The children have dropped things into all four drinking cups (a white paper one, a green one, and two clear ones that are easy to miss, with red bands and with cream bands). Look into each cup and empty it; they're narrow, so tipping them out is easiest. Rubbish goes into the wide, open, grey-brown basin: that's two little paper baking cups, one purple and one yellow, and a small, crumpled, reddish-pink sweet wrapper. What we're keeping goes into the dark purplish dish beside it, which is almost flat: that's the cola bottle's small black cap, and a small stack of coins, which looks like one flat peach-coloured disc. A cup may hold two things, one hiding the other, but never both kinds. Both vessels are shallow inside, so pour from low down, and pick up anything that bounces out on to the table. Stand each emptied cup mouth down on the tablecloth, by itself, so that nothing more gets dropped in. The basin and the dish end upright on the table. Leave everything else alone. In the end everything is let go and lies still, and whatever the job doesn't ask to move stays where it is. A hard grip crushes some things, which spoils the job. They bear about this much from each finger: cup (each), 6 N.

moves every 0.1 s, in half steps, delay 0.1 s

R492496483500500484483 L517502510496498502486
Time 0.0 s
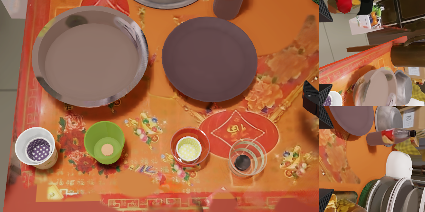C568 R586680342477559577596501527108e583672220 L418682314520558579596502474108e418666187

R482492466500500470484 L534506518495494507486
R464490452501500464486 L558498527497494510488
R461494444503500461493 L568498526499494510494
R452496439508498465500 L575492523505498511500
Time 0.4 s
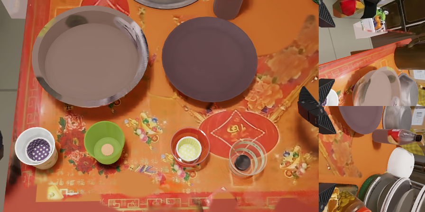C568 R584678336493561579595480524092e585671214 L424684317512562577598507479094e419669192

R452500435508500467500 L577494517508498513500
R451504434510502470500 L580496508510498513500
R447504434515500474500 L581494502512498513500
R449512430516502482500 L580496492513500510500e502490469
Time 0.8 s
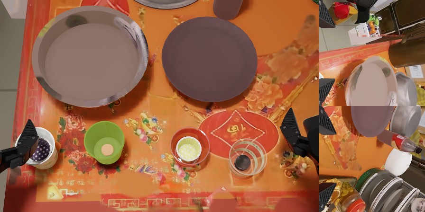C568 R576675324511551586586452517091e584666194 L438682321501557582597520485093e423671193

R449518428516502486500 L581498486515502508500e493482461
R451522430519502494500 L574502479515502506500
R453526431520500501500 L575504474515504504500
R459532431518496512500e530410418 L573508469514504500500
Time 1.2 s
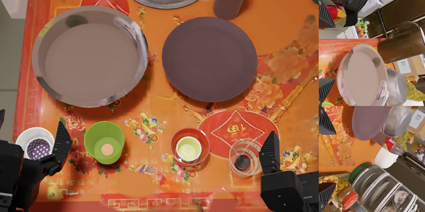C568 R568674313515535592583445507091e581655173 L451680319498547588596527488093e423668186

R460530434517492520500e554418447 L570508465514506496500
R465524448513488525500 L567512459511508489500
R470524455508484529500 L563512458510510485500
R480518466502484530500 L555516457506510481500
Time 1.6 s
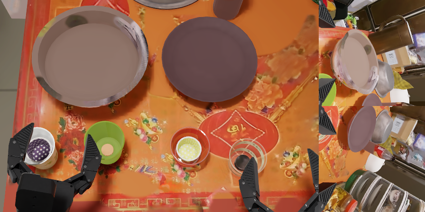C568 R559677303504525597591459507091e587641162 L464679313504536593596523487093e422662177

R485518476495486527500e542466499 L545518458504510481500
R488510485496490519500e535478504 L534514468502510486500e485474478
R489506489496490515500 L529514472498510486500
R491508489496490515500 L524508479498508484500
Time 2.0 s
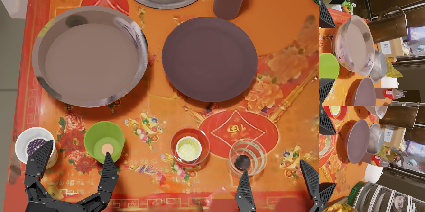C568 R556680298491525596596476515091e594635161 L473680306514532594598512481093e420656170

R495506493496492513500 L518508482498506486500
R495506493495494511500 L512508484499506490500
R495502495497496508500 L510508487499504492500
R496502497499496506500 L509506489499504494500
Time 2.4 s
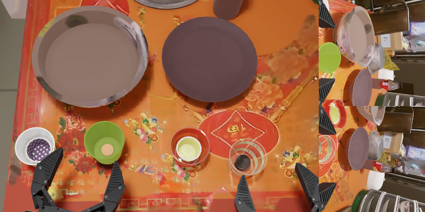C568 R554681297484527595597486521091e596633161 L477681303521531593597502477093e419653168

R493504495493492511500 L507506493
R491506493490490517500 L501504496
R491502493490490517500
R493502495493492511500
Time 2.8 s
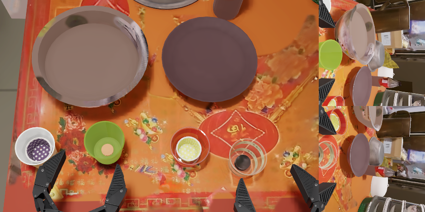C568 R552682296476530592596497527091e598631162 L478682302523530592597500476093e418653167

hold
hold
hold
hold
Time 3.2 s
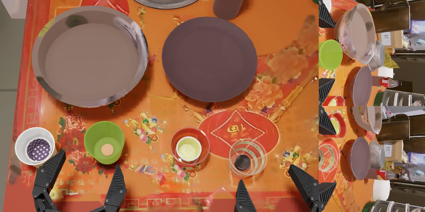C568 R552682296472531591596500529091e600630162 L478682302523530592597500475093e419653167

L507518505506494499500
L511534511514490496500
L516554518516488496500
L515560526518490496500
L512540519510494497500
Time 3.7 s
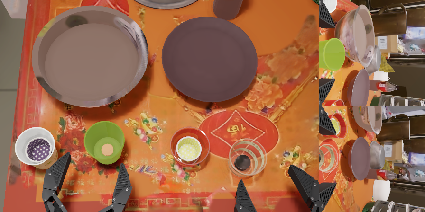C568 R552682295472531591596500529091e600630162 L479688304518521596598500482093e423657170

L507532521508496499500e502530536
L508522529512496499500e499532544
L510530531510498499500
L506516517
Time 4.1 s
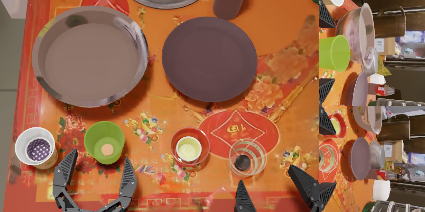C568 R552682295472531591596500529091e600630162 L481696310515513598599500485093e426664177

L504508518504498500500
L505504522e492516529
L505504522e488516534
L506500517504500500500
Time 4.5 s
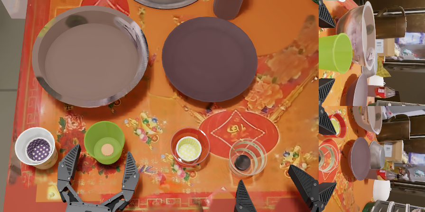C568 R552682295472531591596500529091e600630162 L481698312514511598599500486093e426666181

L506502515
L504504516
L504500516504500500500e493510523
L506500515e491510525
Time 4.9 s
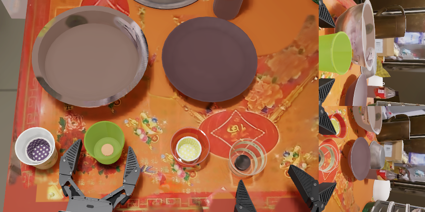C568 R552682295472531591596500529091e600630162 L481699315514510599599500486093e426668184

L505500509502500500477
L502498504500500500477
L502498502500500500481
L502498502500500500491
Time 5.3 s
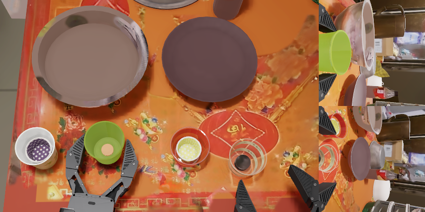C568 R552682295472531591596500529091e600630162 L482699317514509599599500486075e425669187

hold
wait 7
L502478500494500503500
L506458497489502507500
L514428498485504512500
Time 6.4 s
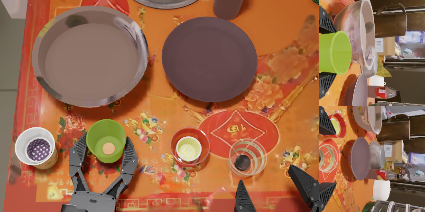C568 R552682295472531591596500529091e600630162 L483695317514514598599502485072e424668187

L518418502482504518500
L530408512485508524500
L543412521488512530500
L549422534496514531500
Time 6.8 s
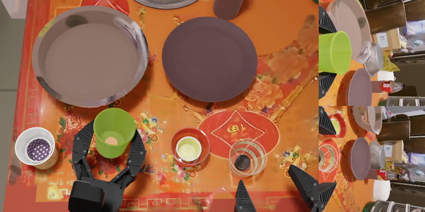C568 R552682295472531591596500529091e600630162 L488683318515531594596519479072e424670192

L553434540499514528500
L552456544502516530500
L554460548504518532500
L551474552506520533500
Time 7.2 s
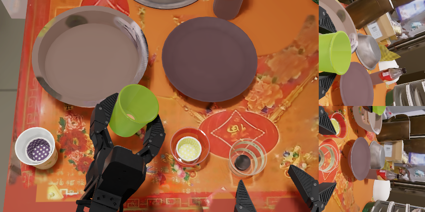C568 R552682295472531591596500529091e600630162 L496675325517535592588537470072e427675211

L551480554508522531500
L543492557508522533500
L542498559508522533500
L538502562508522533500
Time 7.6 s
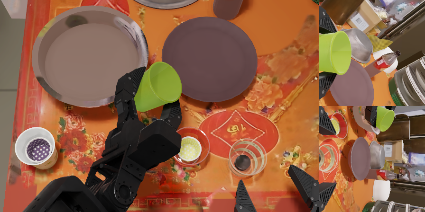C568 R552682295472531591596500529091e600630162 L507672336523535591572556460072e427673236

L536506562508522533500
L532510563510522531500
L530512565510524529500
L526518565508524529500
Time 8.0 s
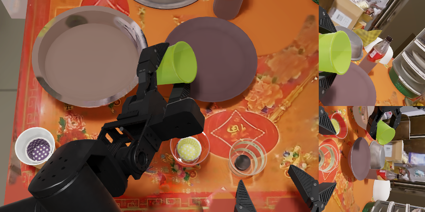C568 R552682295472531591596500529091e600630162 L515673347530536588551572453072e424664255

L523518568510524529500
L520518566509524527500
L515520569509524527500
L505512544506514515500
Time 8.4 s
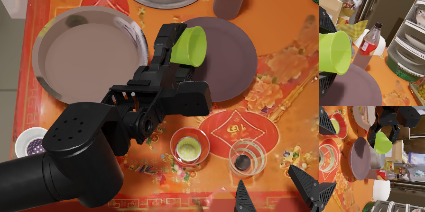C568 R552682295472531591596500529091e600630162 L521677359540537584527583451072e421654268

L501514540504512514500
L509518537504516516500
L502512546506514515500
L499508528503508510500
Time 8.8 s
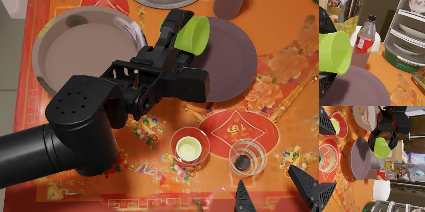C568 R552682295472531591596500529091e600630162 L523679367545539581513586451072e420647273

L501508522503506508500
L506508519503510506500
L503508522501510506500
L499508520501506506500
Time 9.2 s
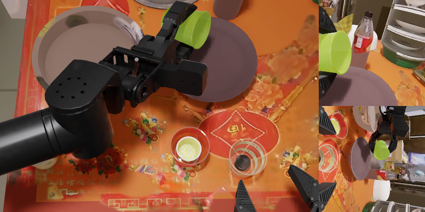C568 R552682295472531591596500529091e600630162 L524681372548539578506588453072e421644276

L500506516501504506500
L503506512501506506500
L504504514502506504500
L500504516502504504500
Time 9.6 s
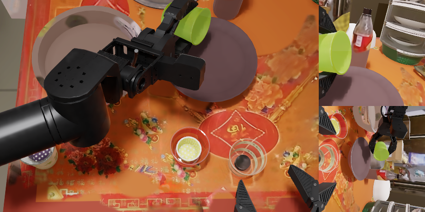C568 R552682295472531591596500529091e600630162 L524682375550540577501588453072e421642277

L501504510
L500502504
hold
hold
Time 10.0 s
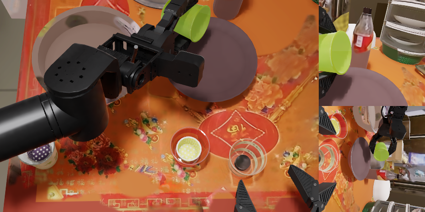C568 R552682295472531591596500529091e600630162 L524682376550540577499589454072e422641278

hold
L506508499506508515500
L510514499512516529500
L514512498514518533500
L510512499516516532500
L512514497516518532500
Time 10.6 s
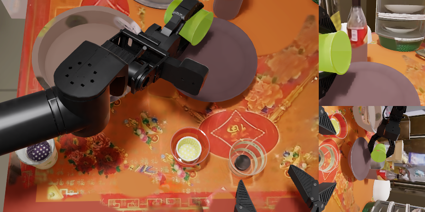C568 R552682295472531591596500529091e600630162 L526685376550543575478590463072e423638281

L511518495514518533500
L510514497514516531500
L512510497513514527500
L510506497513514523500
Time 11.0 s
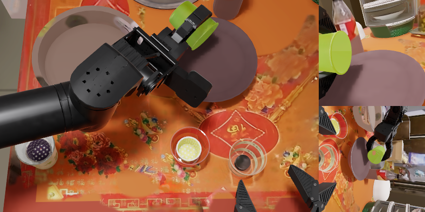C568 R552682295472531591596500529091e600630162 L528688375549546574455586476072e426633284

L507504495513514523500
L505502495515514522500
L509500495515514520500
L507504493513512521500
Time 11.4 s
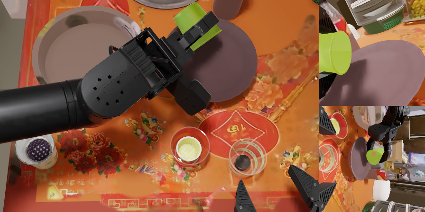C568 R552682295472531591596500529091e600630162 L530688373549547573439578491072e428629287

L507502493513512523500
L507502493515514522500
L507500493515514520500
L505502491515514522500
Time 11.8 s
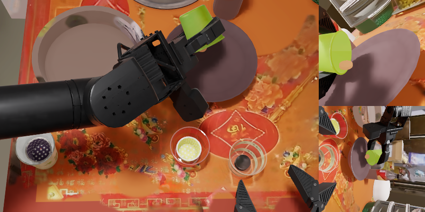C568 R552682295472531591596500529091e600630162 L532689372549547574428570503072e430626288

L507500491515516524500
L506500487518518528500
L504500487520518530500
L503502492510512517500e502494502
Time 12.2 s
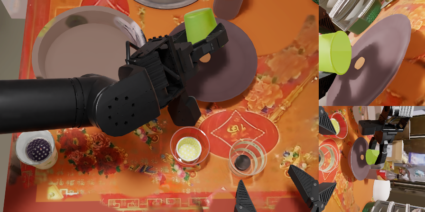C568 R552682295472531591596500529091e600630162 L532689371549547574418554520072e431622289

L503500496503504506500e498504498
hold
L496502500
hold
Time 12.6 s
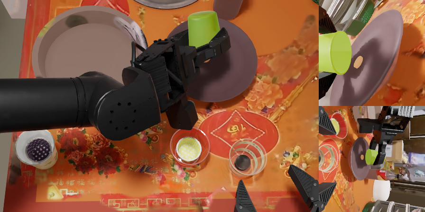C568 R552682295472531591596500529091e600630162 L533689369549547573416549525072e431621290

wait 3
L493482489500512500500
L487466477500524500500
L476444471504532501500
L475438461506536503500
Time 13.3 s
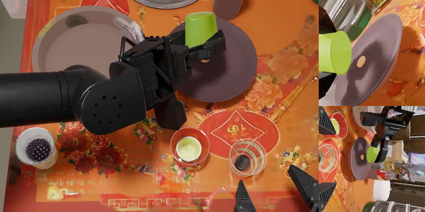C568 R552682295472531591596500529091e600630162 L531685366557547568420549534072e425617289

L472440453508536503500
L471442449508534503500
L469454445510528503500
L469458447512524500500
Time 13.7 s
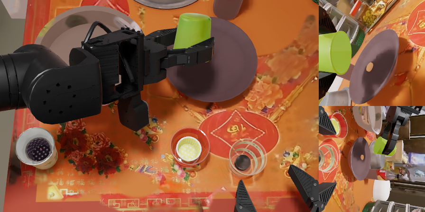C568 R552682295472531591596500529091e600630162 L526673357571545555430545555072e412607285

L468472439512518500500
L468476439514514500500
L470486435514508500500e442514457
L468490435516504500500e444522455
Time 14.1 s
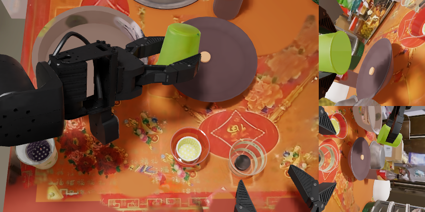C568 R552682295472531591596500529091e600630162 L519667346577540550436538567072e400605278

L470500433516498498500
L469508431518494498500
L471524429516490498500
L469530431516488498500
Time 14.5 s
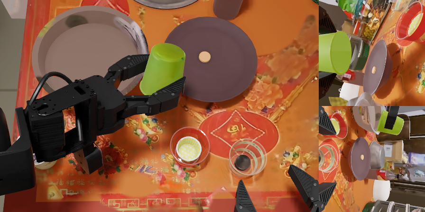C568 R552682295472531591596500529091e600630162 L512666334575531558434528570072e391610270

L471536431514484498500
L470540435514482500500
L472544435514482500500
L470548439514480500500e503566475
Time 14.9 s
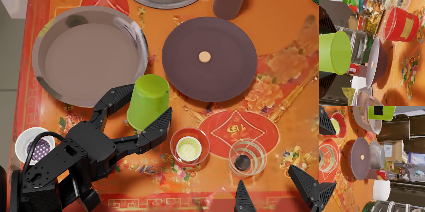C568 R552682295472531591596500529091e600630162 L505671323567521571426518565072e388619264

L472554441512478502500e509570477
L473556445512478502500
L475552449514480500500
L473558449512482502500
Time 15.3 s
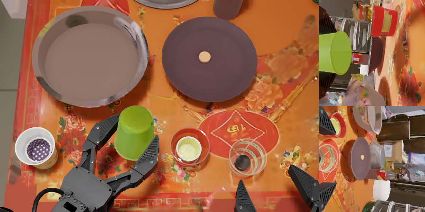C568 R552682295472531591596500529091e600630162 L499679313554511583416509554072e390632259

L471562449510484503500
L472560453510484503500
L472560457510488503500
L477556461510490503500
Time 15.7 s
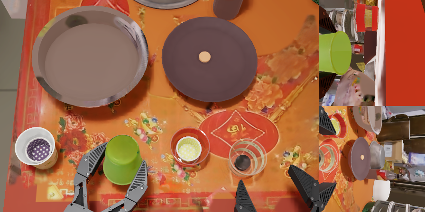C568 R552682295472531591596500529091e600630162 L492690303543502590410503543072e394644255

L476550469508494503500
L480544470506498501500
L481538478506498499500
L488534481504500500500
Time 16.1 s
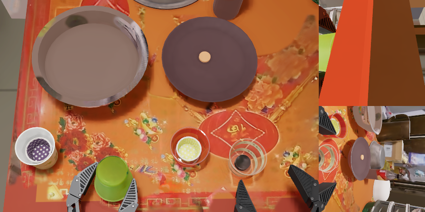C568 R552682295472531591596500529091e600630162 L488698298540497592408500540072e397650252

L490524487504502500500
L493518491e500510484
L497510494500502500519
L500504498500500500519
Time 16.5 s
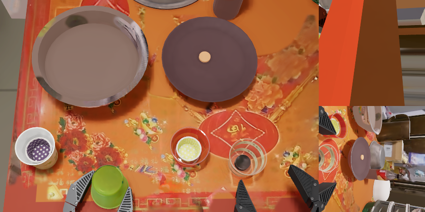C568 R552682295472531591596500529091e600630162 L486702296541495591409500541073e398653249

L500500500500500500515
L500500500500500500506
hold
hold
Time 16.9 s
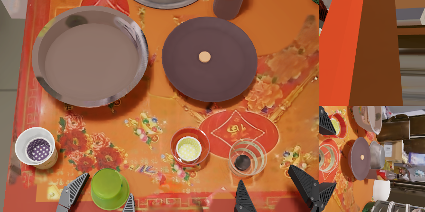C568 R552682295472531591596500529091e600630162 L485702295541495591409500541090e398653248

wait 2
L500484500
L500468500496500502500
L500450502494500503500
L502438502492500503500
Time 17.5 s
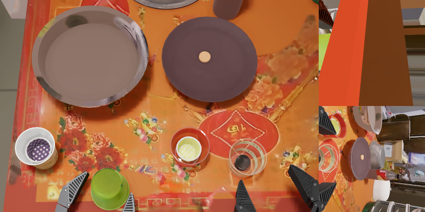C568 R552682295472531591596500529091e600630162 L486697295541498591409499541090e394649248

L500426500487500506500
L500416500481500506500
L502442500488500503500
L504472501
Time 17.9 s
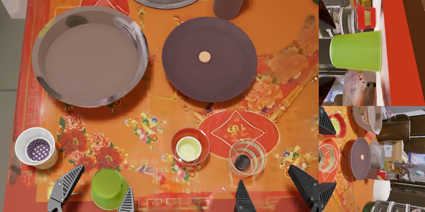C568 R552682295472531591596500529091e600630162 L485685295540508591409500540090e387641248

hold
Le495500491
Le495500491
hold
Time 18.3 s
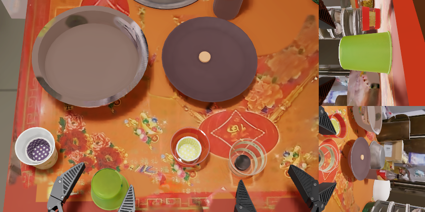C568 R552682295472531591596500529091e600630162 L486684295541509591409499541090e386639248

hold
hold
R499520504508500503500 L494494515490496487500
R497540508519500506500 L489488528481492476500
R494564513521502507500 L486480536480490470500
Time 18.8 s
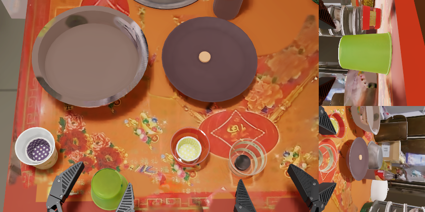C568 R552685296471524593596500529091e597635164 L484684298539513591408510538090e385639247

R491568521521502507500 L487478538480490468500
R488564534519500506500 L484480536480488470500
R489554538517500506500 L488480532484490472500
R492532529513500504500 L493484521492494481500
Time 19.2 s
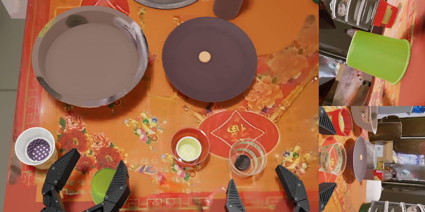C568 R550697301471510595596500529091e591648170 L482680304535518592410535528090e384636246

R490522530508500503500 L492490519492494485500
R488514532506500501500 L494490517490494485500
R488510530506500501500e502528536 L494488517492494487500
R489506526e508520533 L494490513495494489500
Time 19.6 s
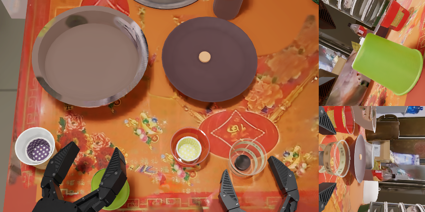C568 R549700306471506596596500529091e588655176 L481679307533521592413544522090e383636246

R491508521 L495492511497496490500
R495504511502500502473 L495492511495496489500
R499502504502500502473 L494494513492494487500
R498500500500500502478 L496490515494494487500
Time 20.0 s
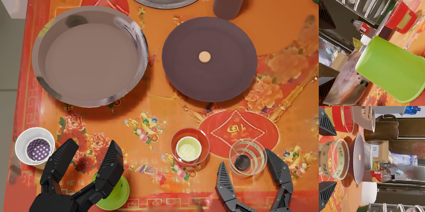C568 R548701309471504596596500529081e589658181 L480678309532523592416551516090e383635246

R498500500500500500491e513498508 L496490513495496489500e497502490
Re515498508 L496490513494496487500e495500491
L495496507495496493500
hold
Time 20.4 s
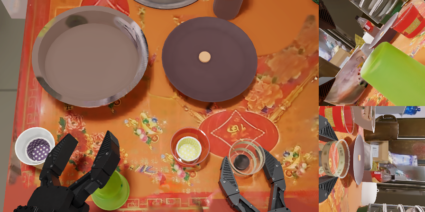C568 R547701309471503596596500529066e590658181 L479677312531524592420559511090e383635245

hold
hold
hold
hold
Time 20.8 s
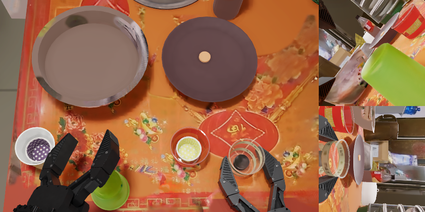C568 R547701309471503596596500529066e590658181 L478677312530524592420559511090e383635245

hold
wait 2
R501482512497500492500 L493496511492494487500
R503464526494500483500 L489492522487488473500
R505450542496498470500 L487484526486486467500
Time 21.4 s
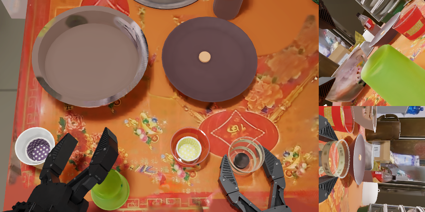C568 R547699311471508595596495529066e593657182 L477677314529527592425566504090e383635246

R506448550498496464500 L487486524484486468500
R509452555499496462500 L487484522486484467500
R509454559501494462500 L485482524488484467500
R508460562503494461500 L487488522486484467500
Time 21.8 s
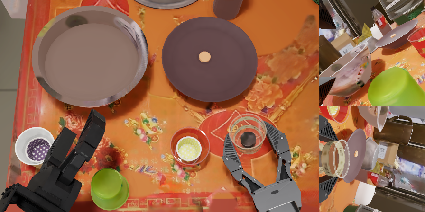C568 R548693320472517594591474532066e599655184 L474675318525531592441580489090e383635246

R508462562505492461500 L486488520486484467500
R506468562505492461500 L486486518488484467500
R506470562505492461500e517514558 L486486516490484467500e496506484
R502472562503490461500 L484490514490484467500e495508478
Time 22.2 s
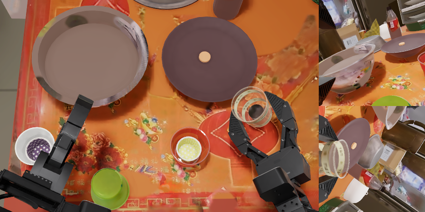C568 R551688332473524593578449536066e605656195 L472674322523535591463589475090e383635246

R504474562503490463500 L481490512488482467500
R504474564503490463500 L483488510490482467500
R504480562503492461500 L485488510492482467500
R504482564503490461500 L481492508490482467500
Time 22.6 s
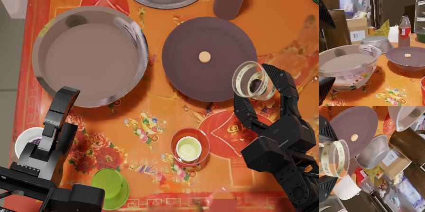C568 R552684344474530592559430539066e609657208 L468674324520539590488592463090e382636242

R502486562501490462500 L481490508492482467500e494518454
R505488560501492464500 L481488506494482470500e498522450
R502490550502492471500 L482496502493486475500
R503494542501492478500 L488494501495488478500
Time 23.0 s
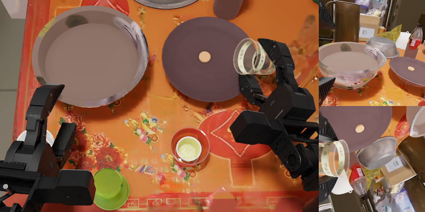C568 R552682355477535591536417542066e612655223 L465673324519541589513589456090e381639234

R503498524500496486500 L489492505500492488500
R502496520500498488500 L492498501499494490500
R502502520499498488500 L494500499497494490500
R505500522500498488500 L494498501499494490500
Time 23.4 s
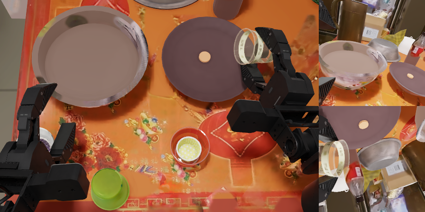C568 R552682361478538590526413543066e613654229 L463673324518541589524586455090e381641229

R502498518501498490500 L496498500499496490500e505516473
R502500514499498492500 L494500501499496492500e507516473
R504500514499498492500 L492504499497494492500
R504500514499498492500 L494502501497494492500
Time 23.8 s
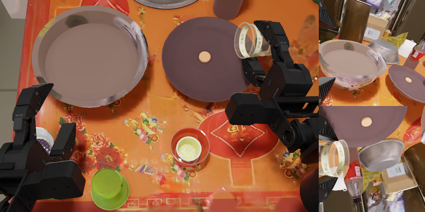C568 R553682364479540589519412543066e613653233 L462673324518541589531584455090e381643225

R502500514499498492500 L494500501499496494500
R501498508
hold
hold
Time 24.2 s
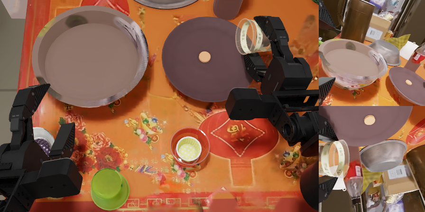C568 R553682366479540589515411544066e613652236 L462673324517541589534583455090e382644222

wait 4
R494508501502494484500 L494502497496492486500
R490514503502486469500 L487504492494486470500
R488518501502482466500 L480504488494482465500
R490514503503484463500 L472508485494482467500
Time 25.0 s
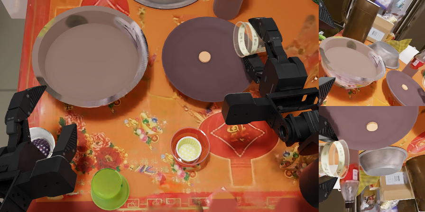C568 R552684366480542588500410543066e614651238 L461673323518541589547576455090e384647215

R488516501501484464500 L474510483494482467500
R484516502502482466500 L471514479494482467500
R488510501504484469500 L473514477494482465500
R490508501502484471500 L472516473494482465500
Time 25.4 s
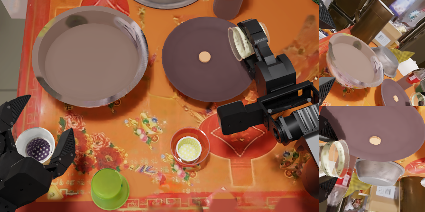C568 R550686366480546587472413540066e616647242 L458674319518540590570559459090e391651197

R490506499503486473500 L472516469496482464500
R492500501505486475500 L473518465496484466500
R490502497505486477500 L471520461496486466500
R492502499507486475500 L475520459496486464500
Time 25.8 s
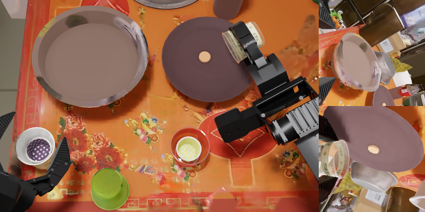C568 R547687366480547586452419533066e617644245 L454676314519537591586538467090e401650178

R492504497507486475500 L472524455496486464500
R492506497505488477500 L476522457496488466500
R496504499502494486500 L482520470498492480500
R496502499501494490500 L487516475498494484500
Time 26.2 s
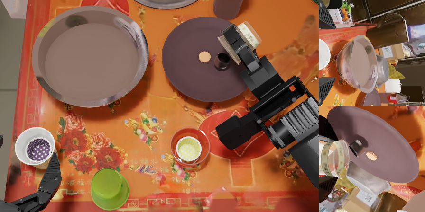C568 R546688365480547586437426525066e618643246 L450678306520534592595515474090e411644164

R496502499502494488500 L491512475500496482500
R498502498502494488500 L489514473498496484500
R496502499501494492500 L489512477499496488500
R498500500501496494500 L492508483499498490500
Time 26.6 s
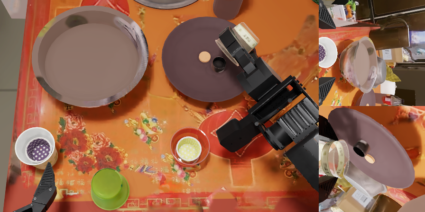C568 R545688365480547586431431522066e618642247 L448680301521531593597504477090e415641160

L495508491499498494500
R496502497502492486500 L498504496
R493498493505486475500
R493494493508484469500 Le488494503
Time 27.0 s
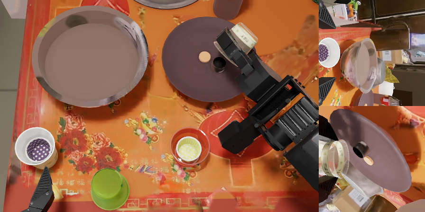C568 R544688365480547586424437517066e619641248 L447681300521530593597501478090e416640158

R491492493508484469500 Le488494503
R493496495504488481500 L502502498
R496496499501496494500
hold
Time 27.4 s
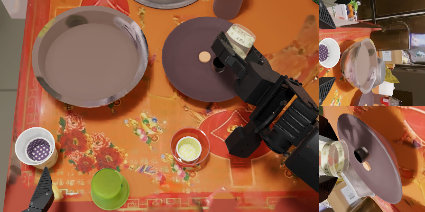C568 R544687364481547586413450508066e620638249 L447681300521530593598501478090e415639158

R496500499
R496498499
hold
hold
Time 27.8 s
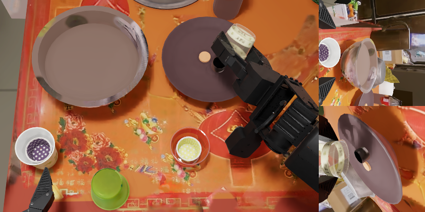C568 R543687363481547586413451508066e620638249 L447681300521531593597501478090e415639158

hold
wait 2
R506492481501498496500
R510482465505494493500
R515482446509492489500
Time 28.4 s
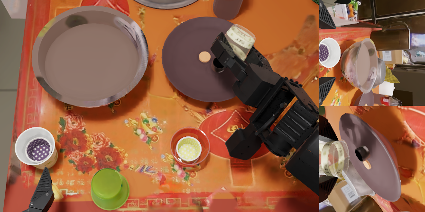C568 R543686361480546586413452506066e621637248 L447681300521531593597501478090e415639158

R518488435510492487500
R517496427510492487500
R519500427510494487500
R519506427512494486500
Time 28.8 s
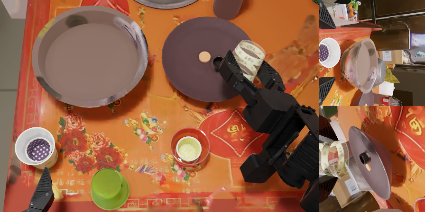C568 R547682349480540589409460497066e627631241 L447681300521531593597501478090e415639158

R517508427512492486500
R519514425510494487500
R519514425512494486500
R517518425512494486500
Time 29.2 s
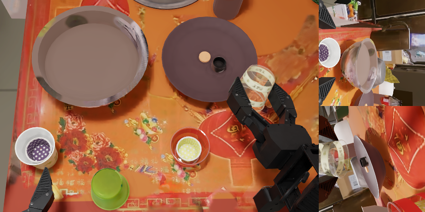C568 R550681336479531593406469489066e631625234 L447681300521531593597501478090e415639158

R519522425512494486500
R519522427514496486500
R521528429514498486500
R519532429514498486500
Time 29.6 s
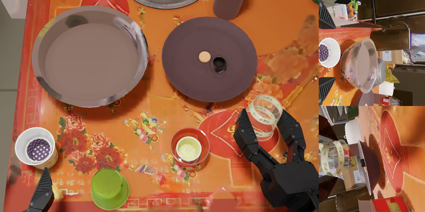C568 R553682322478522595404480482066e633624229 L447681300521531593597501478090e415639158

R520534431514496486500
R520538433515498488500
R520542435517498488500
R515548442515498490500
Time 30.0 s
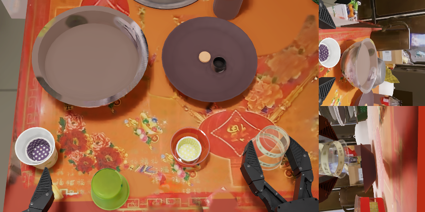C568 R556687309478510597403491479066e632628225 L447681300521531593597501478090e415639158

R516552448515500490500
R511550460513500494500
R510550470510500497500
R508542483508502497500
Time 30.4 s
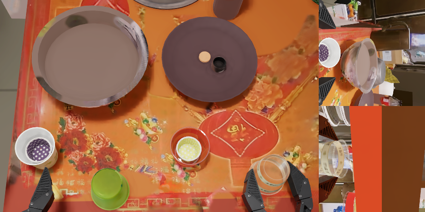C568 R558696300477501597403498477066e627637220 L447681300521531593598501478090e415639158

R507536489508502497500
R503526496
R506522499
R502512500502500500528
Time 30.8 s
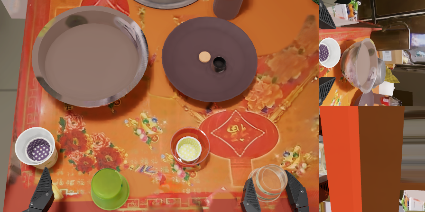C568 R559702298478497598402500478066e623643218 L447681300521531593598501478090e415639158

R502506500502500500528
R500502500500500500522
R502500500500500500509
hold
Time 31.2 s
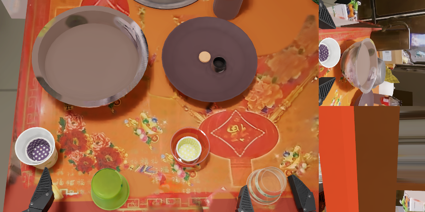C568 R559703298478497598402499478093e622644218 L447681300521531593598501478090e415639158

hold
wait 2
R500486500498498498500
R500472500
R500456500494500499500
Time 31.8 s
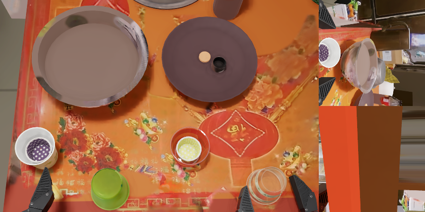C568 R559701298477497597403500477094e624642218 L447681300521531593598501478090e415639158

R500448500490502497500
R500436500483500496500
R500432500479500497500
R498456498488500498500
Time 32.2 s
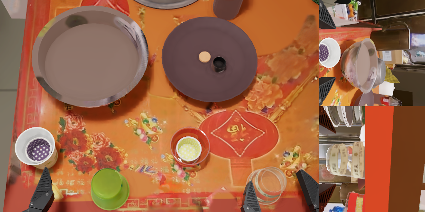C568 R560691298478507597402500478094e631630220 L447681300521531593598501478090e415639158

R498482498
hold
hold
hold
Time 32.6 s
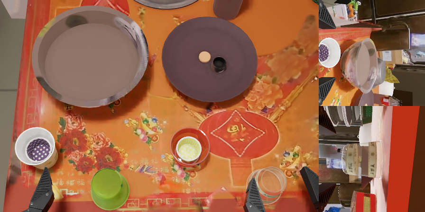C568 R559687298478510597403500478094e633624222 L447681300521531593598501478090e415640159

hold
R493488505494502515500 L500518504508500497500
R485476512488506530500 L501536506518500496500
R481468512486506536500 L504558514521500493500
R481468512486506536500 L507564521521500493500
R483474510486508534500 L508558533520500496500
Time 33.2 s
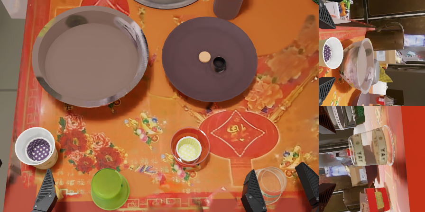C568 R557683300479515597404479483094e633623222 L447688301522518596597500478090e418646162

R483478508488508532500 L509546537518500496500e509562557
R487484506491504523500 L508528529512500497500e496542547
R488488503492504519500 L509520527506500499500
R490490503494504517500 L510510529506500499500
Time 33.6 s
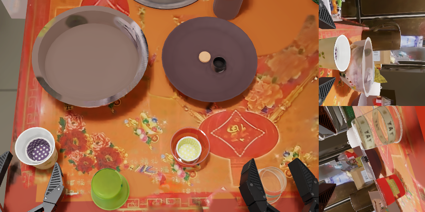C568 R555679302481519596409460489094e633624222 L448696307522508597598500478090e421657171

R490492503496504515500 L508506529506500497500
R492494501496502513500 L507504523e493516527
R492494501495502511500 L506502517504500500500e489512524
R494494501497502508500 L506502515
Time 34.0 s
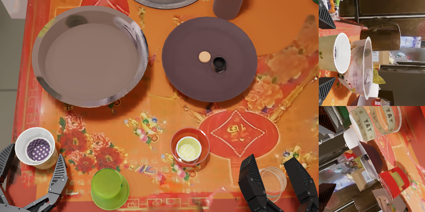C568 R553678303481520596413452493094e633625222 L449698311522505598598500478090e421661176

R492494503496504515500 L505502509502502500477
R490492503493506521500 L505498505502502500477
R488490503493506523500 L504498501500500500481
R490492501494504517500 L502498502500500500492
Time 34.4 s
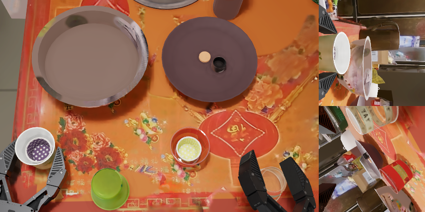C568 R552677303482522596418443498094e632626221 L450698313522504597598500478072e420662178

R494496499497500508500 L502498502e491500505
Le491500505
hold
hold
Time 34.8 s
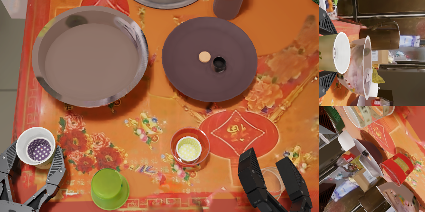C568 R551676303481523596421438500094e632627221 L450698313522504597597501478068e419662178

hold
R494496503496504515500 L501480510499500504500
R489494505490508530500 L500460516495500511500
R482492504488510534500 L499438524494504519500
R482492502488510534500 L496434531495504527500
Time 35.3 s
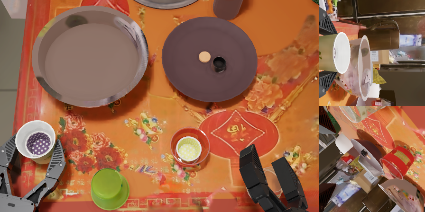C568 R550676304482525595430429505094e631629220 L450694315522508597597505477068e416660178

R488494501493506523500 L497446525499504520500
R488494501493508525500 L498448529499504524500
R486496502490510532500 L497450537496506533500
R480494502488510536500 L496436547501508538500
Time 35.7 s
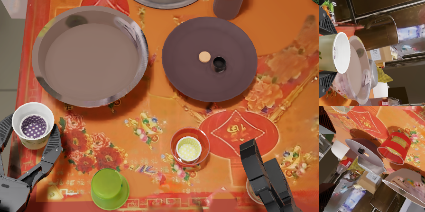C568 R547675305482528594446417514094e630633219 L449685321523516596594521474068e408657180

R482496502488510536500 L498440549503510538500
R482496500489512538500 L500450548503510538500
R482498500489512538500 L502454550503510538500e462502565
R482500500489510538500 L506462552505510538500e465500571
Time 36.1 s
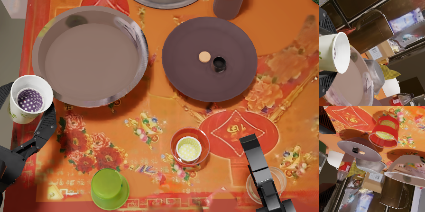C568 R544674305482531593470408525094e627638217 L448676331523523594583546468068e398655191

R484500500490510535500 L510466551504512536500
R484498500490512535500 L512476551502512536500
R484498500491512537500 L513476553503512538500
R484498502491512537500 L519484554502512536500
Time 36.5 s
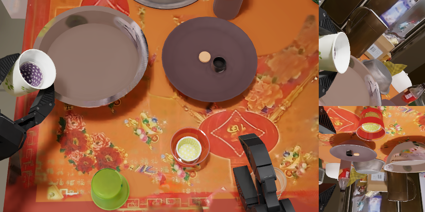C568 R541675304480534592497406534094e624642215 L450671341524528593566566463068e391654206

R486498502490512535500 L521488556502512536500
R486498502492512535500e483516464 L525498557501512538500
R486500500493512537500e482514456 L526500559501514538500
R490502499492512533500 L529506555500512532500
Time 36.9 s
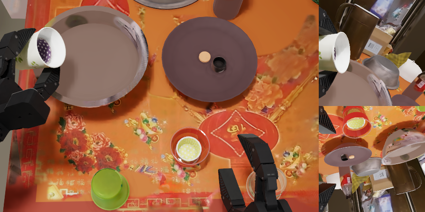C568 R537676304479535591524411540094e621645211 L454670352523534591543581459068e387651225

R492500501493510527500 L522508548501508526500
R494500503495508523500 L523510537500508520500
R498498502498504512500 L513506523500504512500
R498498502499504510500 L510504517499502508500
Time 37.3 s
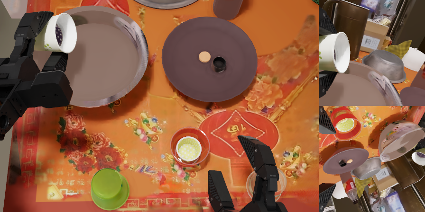C568 R535677304477536590542420543094e619646204 L458671361523538590525587457068e389649238

R496498500498504512500e486506469 L512508517499504510500
R498500502498504512500e484506468 L512508517499504510500
R500504502497504508500 L510506515501502506500
R500504502499504506500 L510504513501502506500
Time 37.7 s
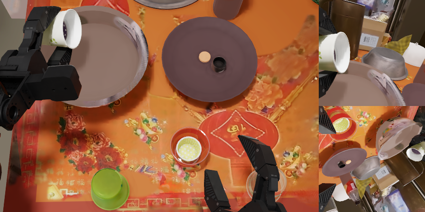C568 R534677304476536590549424543094e617646200 L460672364522539589519588456068e391649242

R498500500499502506500 L507506511499502506500
R500502500499502508500 L507504511501502506500
R500500502499504508500 L507504511501502506500
Re487506479 L507506505
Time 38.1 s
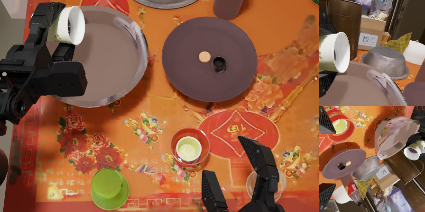C568 R534677304476536590553427543094e616647198 L462673366521540589515589456068e392650244

Re490504485 L502502504
hold
hold
hold
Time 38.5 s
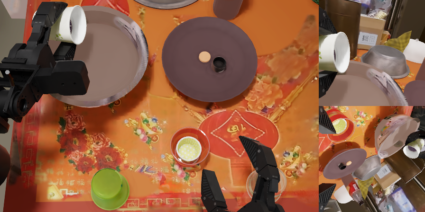C568 R534677304477536590555428543094e614647195 L462674367521541589514589456068e393649246

hold
R494502499496504515500 L506508501502508516500
R488506498492508531500 L510518501502514530500
R490508497490510535500 L508524501502516536500
R494508497490510535500 L508522503502516536500
R492508497490510535500 L508524501502516536500
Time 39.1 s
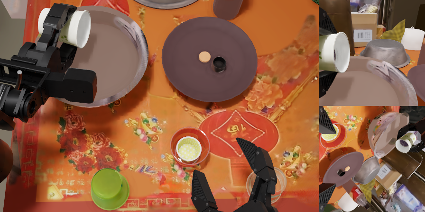C568 R530678303472536589570444544094e611648189 L465677367522543588492590458068e392647249

R494510497490512535500e462502450 L508522501502518536500
R492508497490510535500e460502453 L508522499502516532500
R491510495490510535500 L506518501504514530500
R491510495490510535500 L508514499503514528500
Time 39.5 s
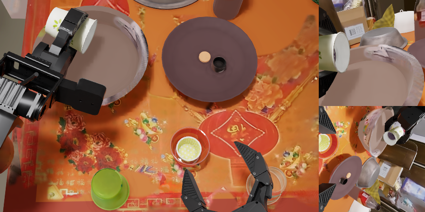C568 R528679302469534589585467542094e604648181 L467681367521546586466586462068e392644253

R489510493490508535500 L508510497505514526500
R491508495490506535500 L506502499507512523500
R489508495488506536500 L506502497505512526500
R496506497493504521500 L506500497505512526500
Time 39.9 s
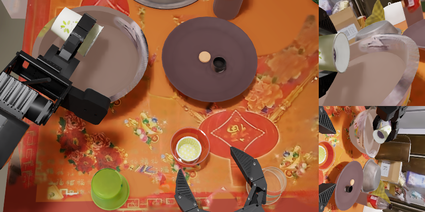C568 R525680301465531588592494539094e599648175 L469682366521547586447580470068e392642255

R500502498499502506500 L506498497505514526500
L503500496505514526500
L502498498505512526500
L503500496505512526500
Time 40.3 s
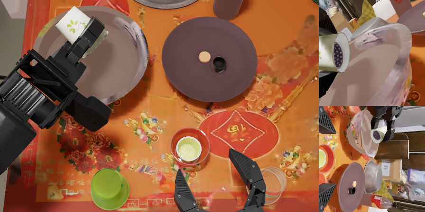C568 R525681301464531588593500538094e597647174 L471682366521547586431569479068e392640257

L505498495507514527500
L507500491508518531500
L505502489508518533500
L501500494504510520500
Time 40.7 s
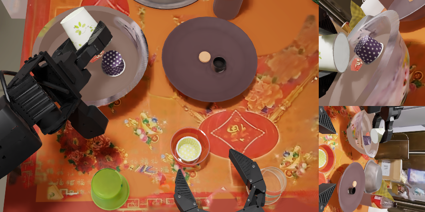C568 R525681301464531588593500538094e597647174 L473682364521547586416554491068e392637259

L500500498501504506500
hold
hold
hold
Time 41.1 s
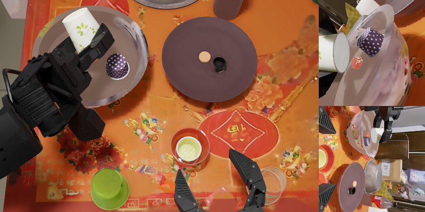C568 R525681301464531588593500538094e597647174 L473682364521547586413549494068e392636259

hold
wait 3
L496486482500500502500
L490474467502502504500
L488466451507504507500
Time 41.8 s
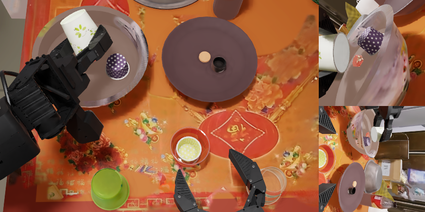C568 R525681301464531588593500538094e597647174 L472680362521547586413548495068e390635258

L483464442507506509500
L486472433509506509500
L482476434511506511500
L485488427512508513500
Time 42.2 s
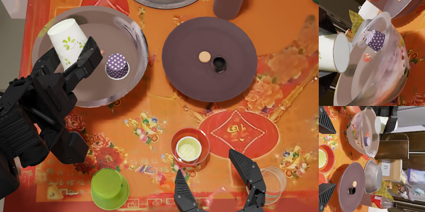C568 R525681301464531588593500538094e597647174 L468673351521542588409542501068e383631251

L481492428512506513500
L483502426514506512500
L483504426514506512500
L480514424514506514500
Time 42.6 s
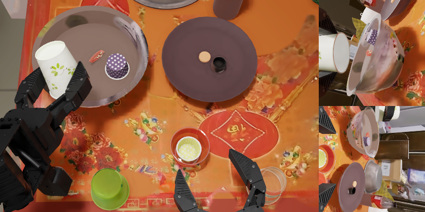C568 R525681301464531588593500538094e597647174 L464670337521534592406533510068e378628241

L481514426516506514500
L481528426514504512500
L479530426514504512500
L479538428514502512500
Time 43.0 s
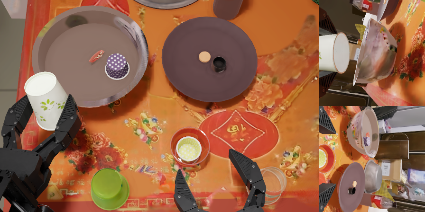C568 R525681301464531588593500538094e597647174 L460671324522523595404521518068e374625232

L477544432514502514500
L480552436514502512500
L478554440513500510500
L481562444513500508500
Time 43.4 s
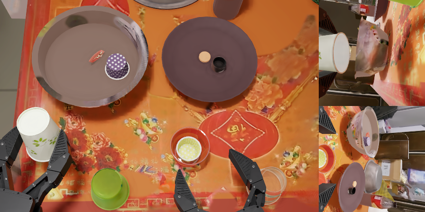C568 R525681301464531588593500538094e597647174 L456678311522512597403509521068e374627226

L484564450513500508500
L485568458511500507500
L487568463511500505500
L490564471508500503500
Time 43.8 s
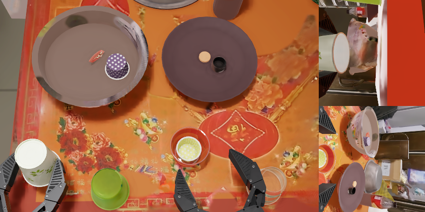C568 R525681301464531588593500538094e597647174 L453689302522503597403502522068e377635225

L491560477506500503500
L494546485506500501500
L495540491
L497528494504500500500
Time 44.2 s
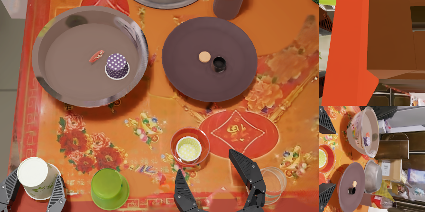C568 R525681301464531588593500538094e597647174 L452699298523498597403500523068e381643224

L497522494
L498512496502498500518
L500504498500498500518
L502500500500500498514
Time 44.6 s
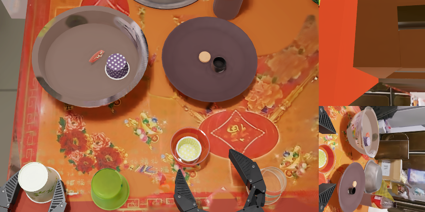C568 R525681301464531588593500538094e597647174 L451703298523497597403499523076e383646224

L502500500500500498506
hold
hold
hold
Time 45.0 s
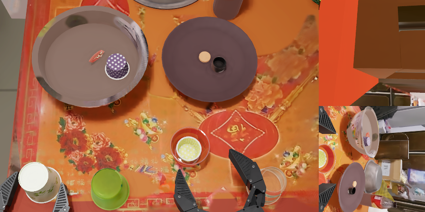C568 R525681301464531588593500538094e597647174 L451702298523497597403500523086e382644223

hold
L500480498
L500460498496500500500
L497436494492500501500
L499420492490500501500
L500408482486500502500
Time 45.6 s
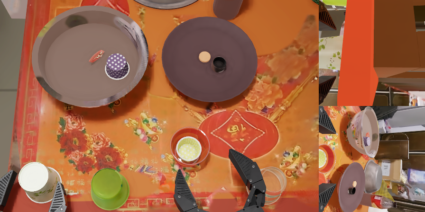C568 R525681301464531588593500538094e597647174 L451694297522501598402499522086e378638222

L499404474480502502500
L501440480488502501500
L503476494
hold
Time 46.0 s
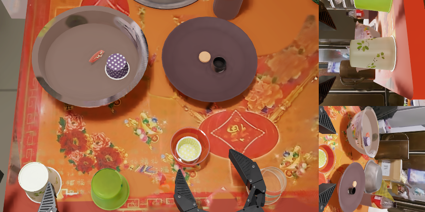C568 R525681301464531588593500538094e597648174 L450680293522510597403500523086e372622220

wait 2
R499516504506500503500
R497532508513500504500
R495554511513500504500
R492558515515500506500
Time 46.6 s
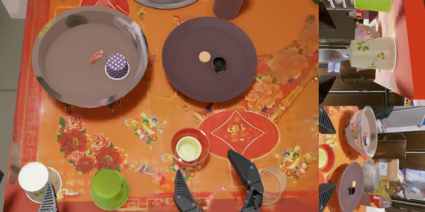C568 R524684302464524590593500538094e596649175 L450680293522510597403500523086e372622220

R490560519515500506500
R489558524515498504500
R492534519508498503500
R493526521506500501500
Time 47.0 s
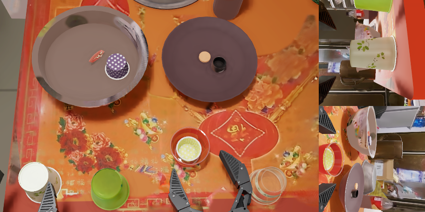C568 R523695305462514592592500538094e591656180 L450680293522510597403500523086e372622220

R491520525508500503500
R489526526508500503500
R494514517
R492508515
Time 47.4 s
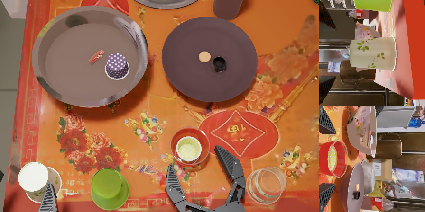C568 R521700309462509592593500538094e587661185 L450680293522510597403500523086e372622220

R492504517504500501500
R492504519e501514526
R494506517e505510526
R494502515
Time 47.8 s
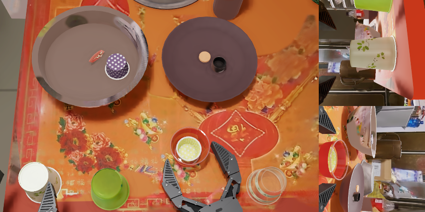C568 R520701312462507592593500538094e586663188 L450680293522510597403500523086e372622220

R496504515502500502500
R496506517
R497504510
R497498504502498500476e510502513
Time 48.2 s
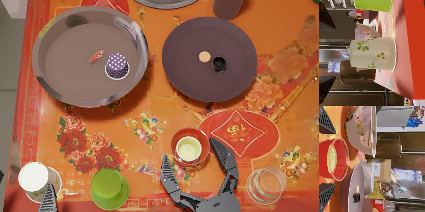C568 R519702314463506593593500538094e585665191 L450680293522510597403500523086e372622220

R498498502502498500476e511500511
R500500504502500500480
R500498502500500500491
R500500502
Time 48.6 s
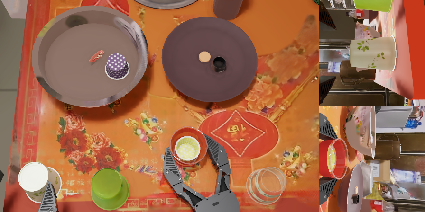C568 R519702315462505592592500538072e586665192 L450680293522510597403500523086e372622220

hold
hold
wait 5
R497480504500500496500
R495462511497500492500
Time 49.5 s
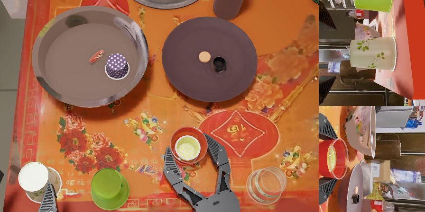C568 R519702315462506592592500538071e587665192 L450680293522510597403500523086e372622220

R489438522500496484500
R484426530501494478500
R477420543502492471500
R470418552506492467500
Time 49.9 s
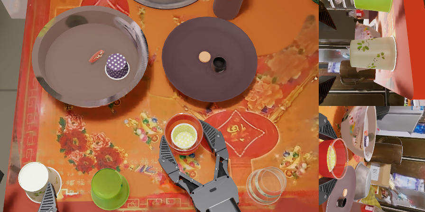C568 R516692320460513591590488541071e590664194 L450680293522510597403500523086e372622220

R468426554508490469500
R466436551508488471500
R468448552508488471500
R466450553510488470500
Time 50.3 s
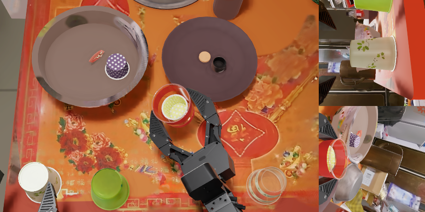C568 R510681330458520588581466547071e591667205 L450680293522510597403500523086e372622220

R466456553510488470500
R464458553510486470500
R465462555510484468500
R465466557512484466500
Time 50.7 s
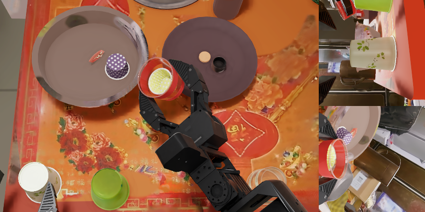C568 R503674340454525585567447552071e590669222 L450680293522510597403500523086e372622220

R467472559512486466500
R465476557512484468500e491484592
R467478557512484468500
R469484556512484468500
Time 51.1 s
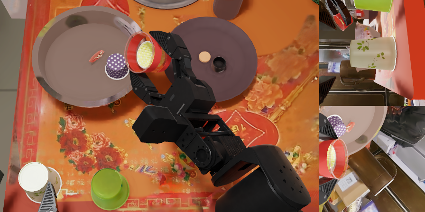C568 R497670351451530582546429554071e590666241 L450680293522510597403500523086e372622220

R467486557512484468500
R467490557512482468500
R478490535508490481500
R486494532508492483500
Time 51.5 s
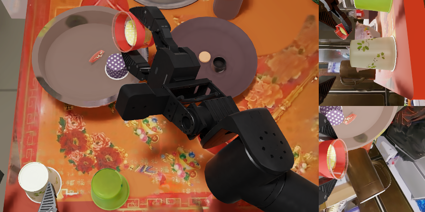C568 R491669361449535579525418552071e589660256 L450680293522510597403500523086e372622220

R480502531508488481500
R480498535508488481500
R489496522505494489500
R488498516503494492500
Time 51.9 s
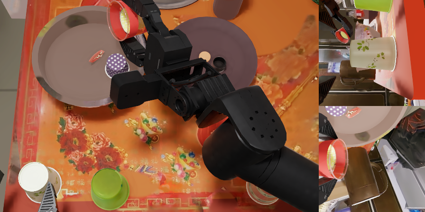C568 R488669367449538577511414550071e588656263 L450680293522510597403500523086e372622220

R486502514503494490500
R488500516505494491500
R487500512503494494500
R489504511503496492500
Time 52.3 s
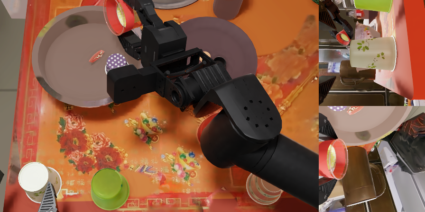C568 R486669370448539576504412548071e587653266 L450680293522510597403500523086e372622220

R490500513503496492500
R487500512503494494500
R491500509501496496500
R494500503
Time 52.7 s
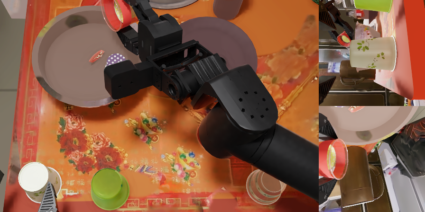C568 R485670372448540575498411546071e586652269 L450680293522510597403500523086e372622220

R496498499
hold
R496500499
R496500499
hold
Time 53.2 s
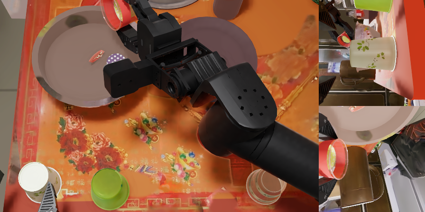C568 R484670373448541575498412547071e586651270 L450680293522510597403500523086e372622220

hold
hold
R496504499506492485500
R492510497515486472500
R492510499518484468500
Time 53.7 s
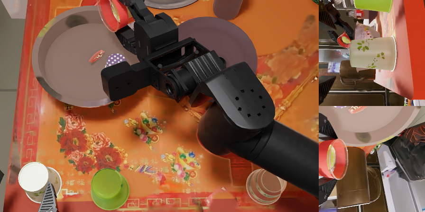C568 R483670372447542574490410543071e586650271 L450680293522510597403500523086e372622220

R492514497516484468500
R492514499516484468500
R492516499516482468500
R494512497514484470500
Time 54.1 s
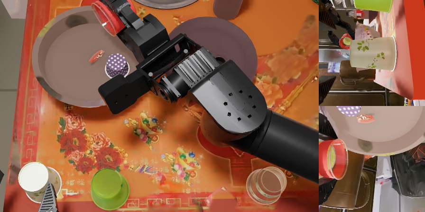C568 R480673371448545573465411530071e587645275 L450680293522510597403500523086e372622220

R496506499513486474500
R494502497513486478500
R498502498515488478500
R498504496515488478500
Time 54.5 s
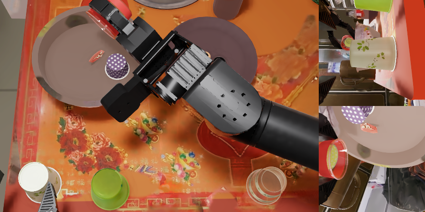C568 R479674370449547572447417516071e587640278 L450680293522510597403500523086e372622220

R495506495513486478500
R498508496513486478500
R500508498516488480500
R500508496516488480500
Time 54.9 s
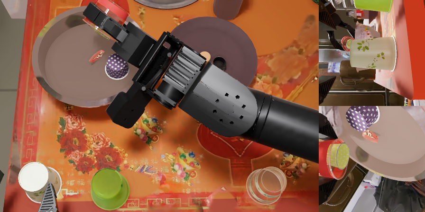C568 R477675369449547572434425502071e588637280 L450680293522510597403500523086e372622220

R497508494513488478500
R497504494515486476500
R497502492517484476500
R499502492519484473500
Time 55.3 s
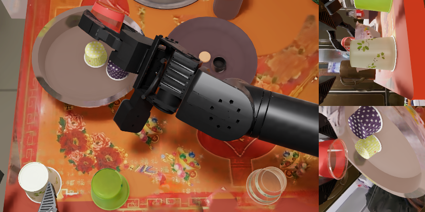C568 R476677367449547572423437487071e588634282 L450680293522510597403500523086e372622220

R501502492521482471500
R501500494512488484500
hold
hold
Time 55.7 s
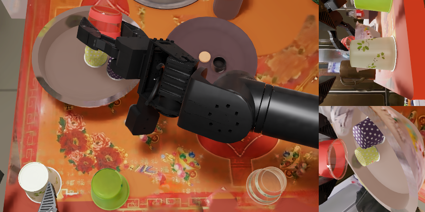C568 R476677366449547572417451474071e588630284 L450680293522510597403500523086e372622220

hold
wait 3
R508486487502500498500
R517474472505500495500
R527472458509500495500
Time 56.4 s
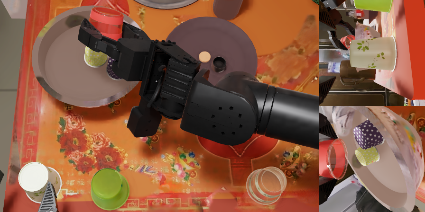C568 R477676364450547573417452473071e590629283 L450680293522510597403500523086e372622220

R534478449511502495500
R537490443511502493500
R535496437511500493500
R537502439511500495500
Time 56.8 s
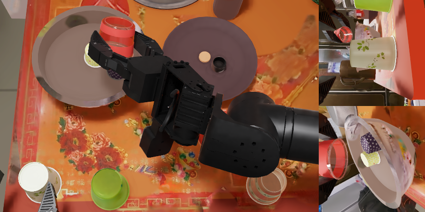C568 R484671354452542577414458470071e598629279 L450680293522510597403500523086e372622220

R539506439511500495500
R539512439511502493500
R539512439513502492500
R536514437513502492500
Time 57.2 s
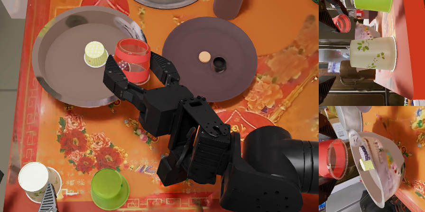C568 R491670343455536582412466466071e606630273 L450680293522510597403500523086e372622220

R539520439511502493500
R537522439511502495500
R539524441511502495500
R537526439511502493500
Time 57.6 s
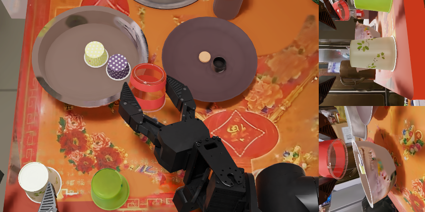C568 R499673332457529586410474464071e611633266 L450680293522510597403500523086e372622220

R537528441511504493500
R537530441511504493500
R537534441511504493500
R537536443513504492500
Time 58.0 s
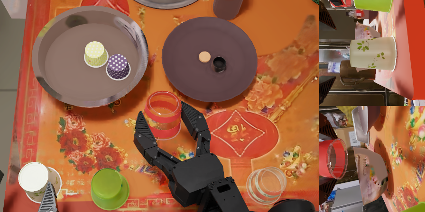C568 R506676320460522589409482464071e615636259 L450680293522510597403500523086e372622220

R535540443513504492500
R536546447511504493500
R536548447511504493500
R534552451513506494500e497532460
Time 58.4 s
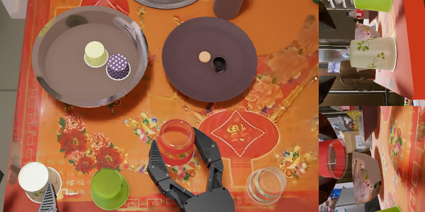C568 R512682310463513592407491464071e617640252 L450680293522510597403500523086e372622220

R532554452513506494500
R527558458511504495500
R522556467510504497500
R517554474508504497500
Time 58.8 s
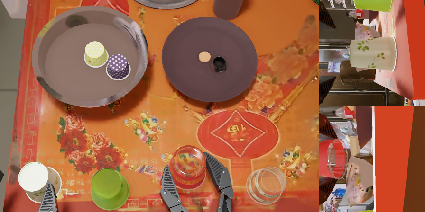C568 R518691302466505594406497466071e615646246 L450680293522510597403500523086e372622220

R511552478508502499500
R506544487506500499500
R505538493504502500500
R504526498
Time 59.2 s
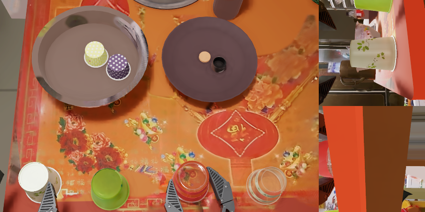C568 R521701298467500594406500467071e611652244 L450680293522510597403500523086e372622220

R502520498504500501500
R502510500502500502520
R502506502500502500520
R500500502500502500516
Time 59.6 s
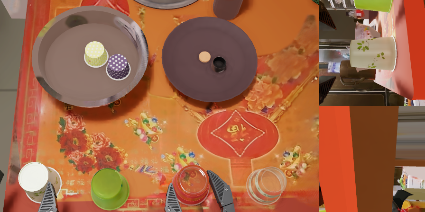C568 R521704297467498594406500467079e609654243 L450680293522510597403500523086e372622220

R500500502500500500507
hold
hold
hold
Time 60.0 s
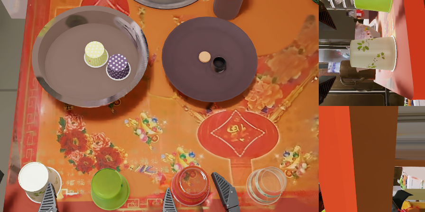C568 R521704297467498594406500467091e609654243 L450680293522510597403500523086e372622220

hold
R500482500
R500466500496500499500
R501448496492500497500
R503438490492500497500
R505430479485500496500
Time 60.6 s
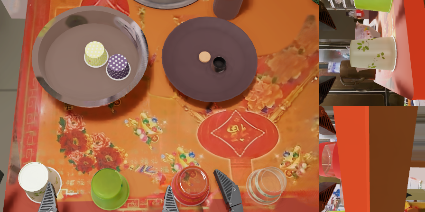C568 R521697297468502595405500468091e614649243 L450680293522510597403500523086e372622220

R509426473479500495500
R506450481488500498500
R501480494
hold
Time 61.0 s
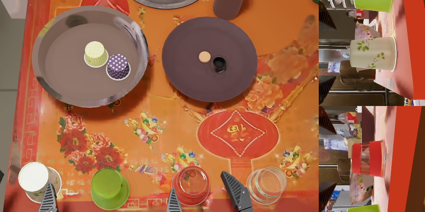C568 R522686293468512594405499468091e621640242 L450680293522510597403500523086e372622220

hold
hold
hold
hold
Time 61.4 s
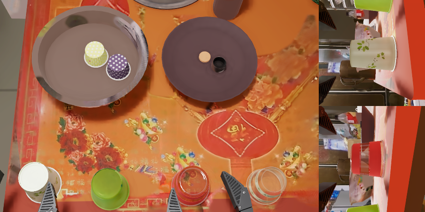C568 R522686293468512594405500468091e621640242 L450680293522510597403500523086e372622220

hold
hold
hold
hold
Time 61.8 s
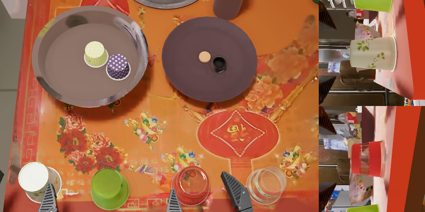C568 R522686293468512594405500468091e621640242 L450680293522510597403500523086e372622220

hold
hold
hold
hold
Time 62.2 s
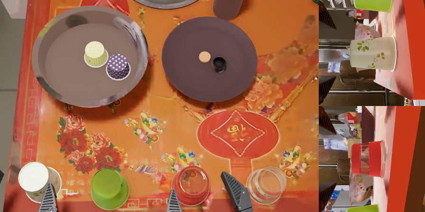C568 R522686293468512594405500468091e621640242 L450680293522510597403500523086e372622220

done
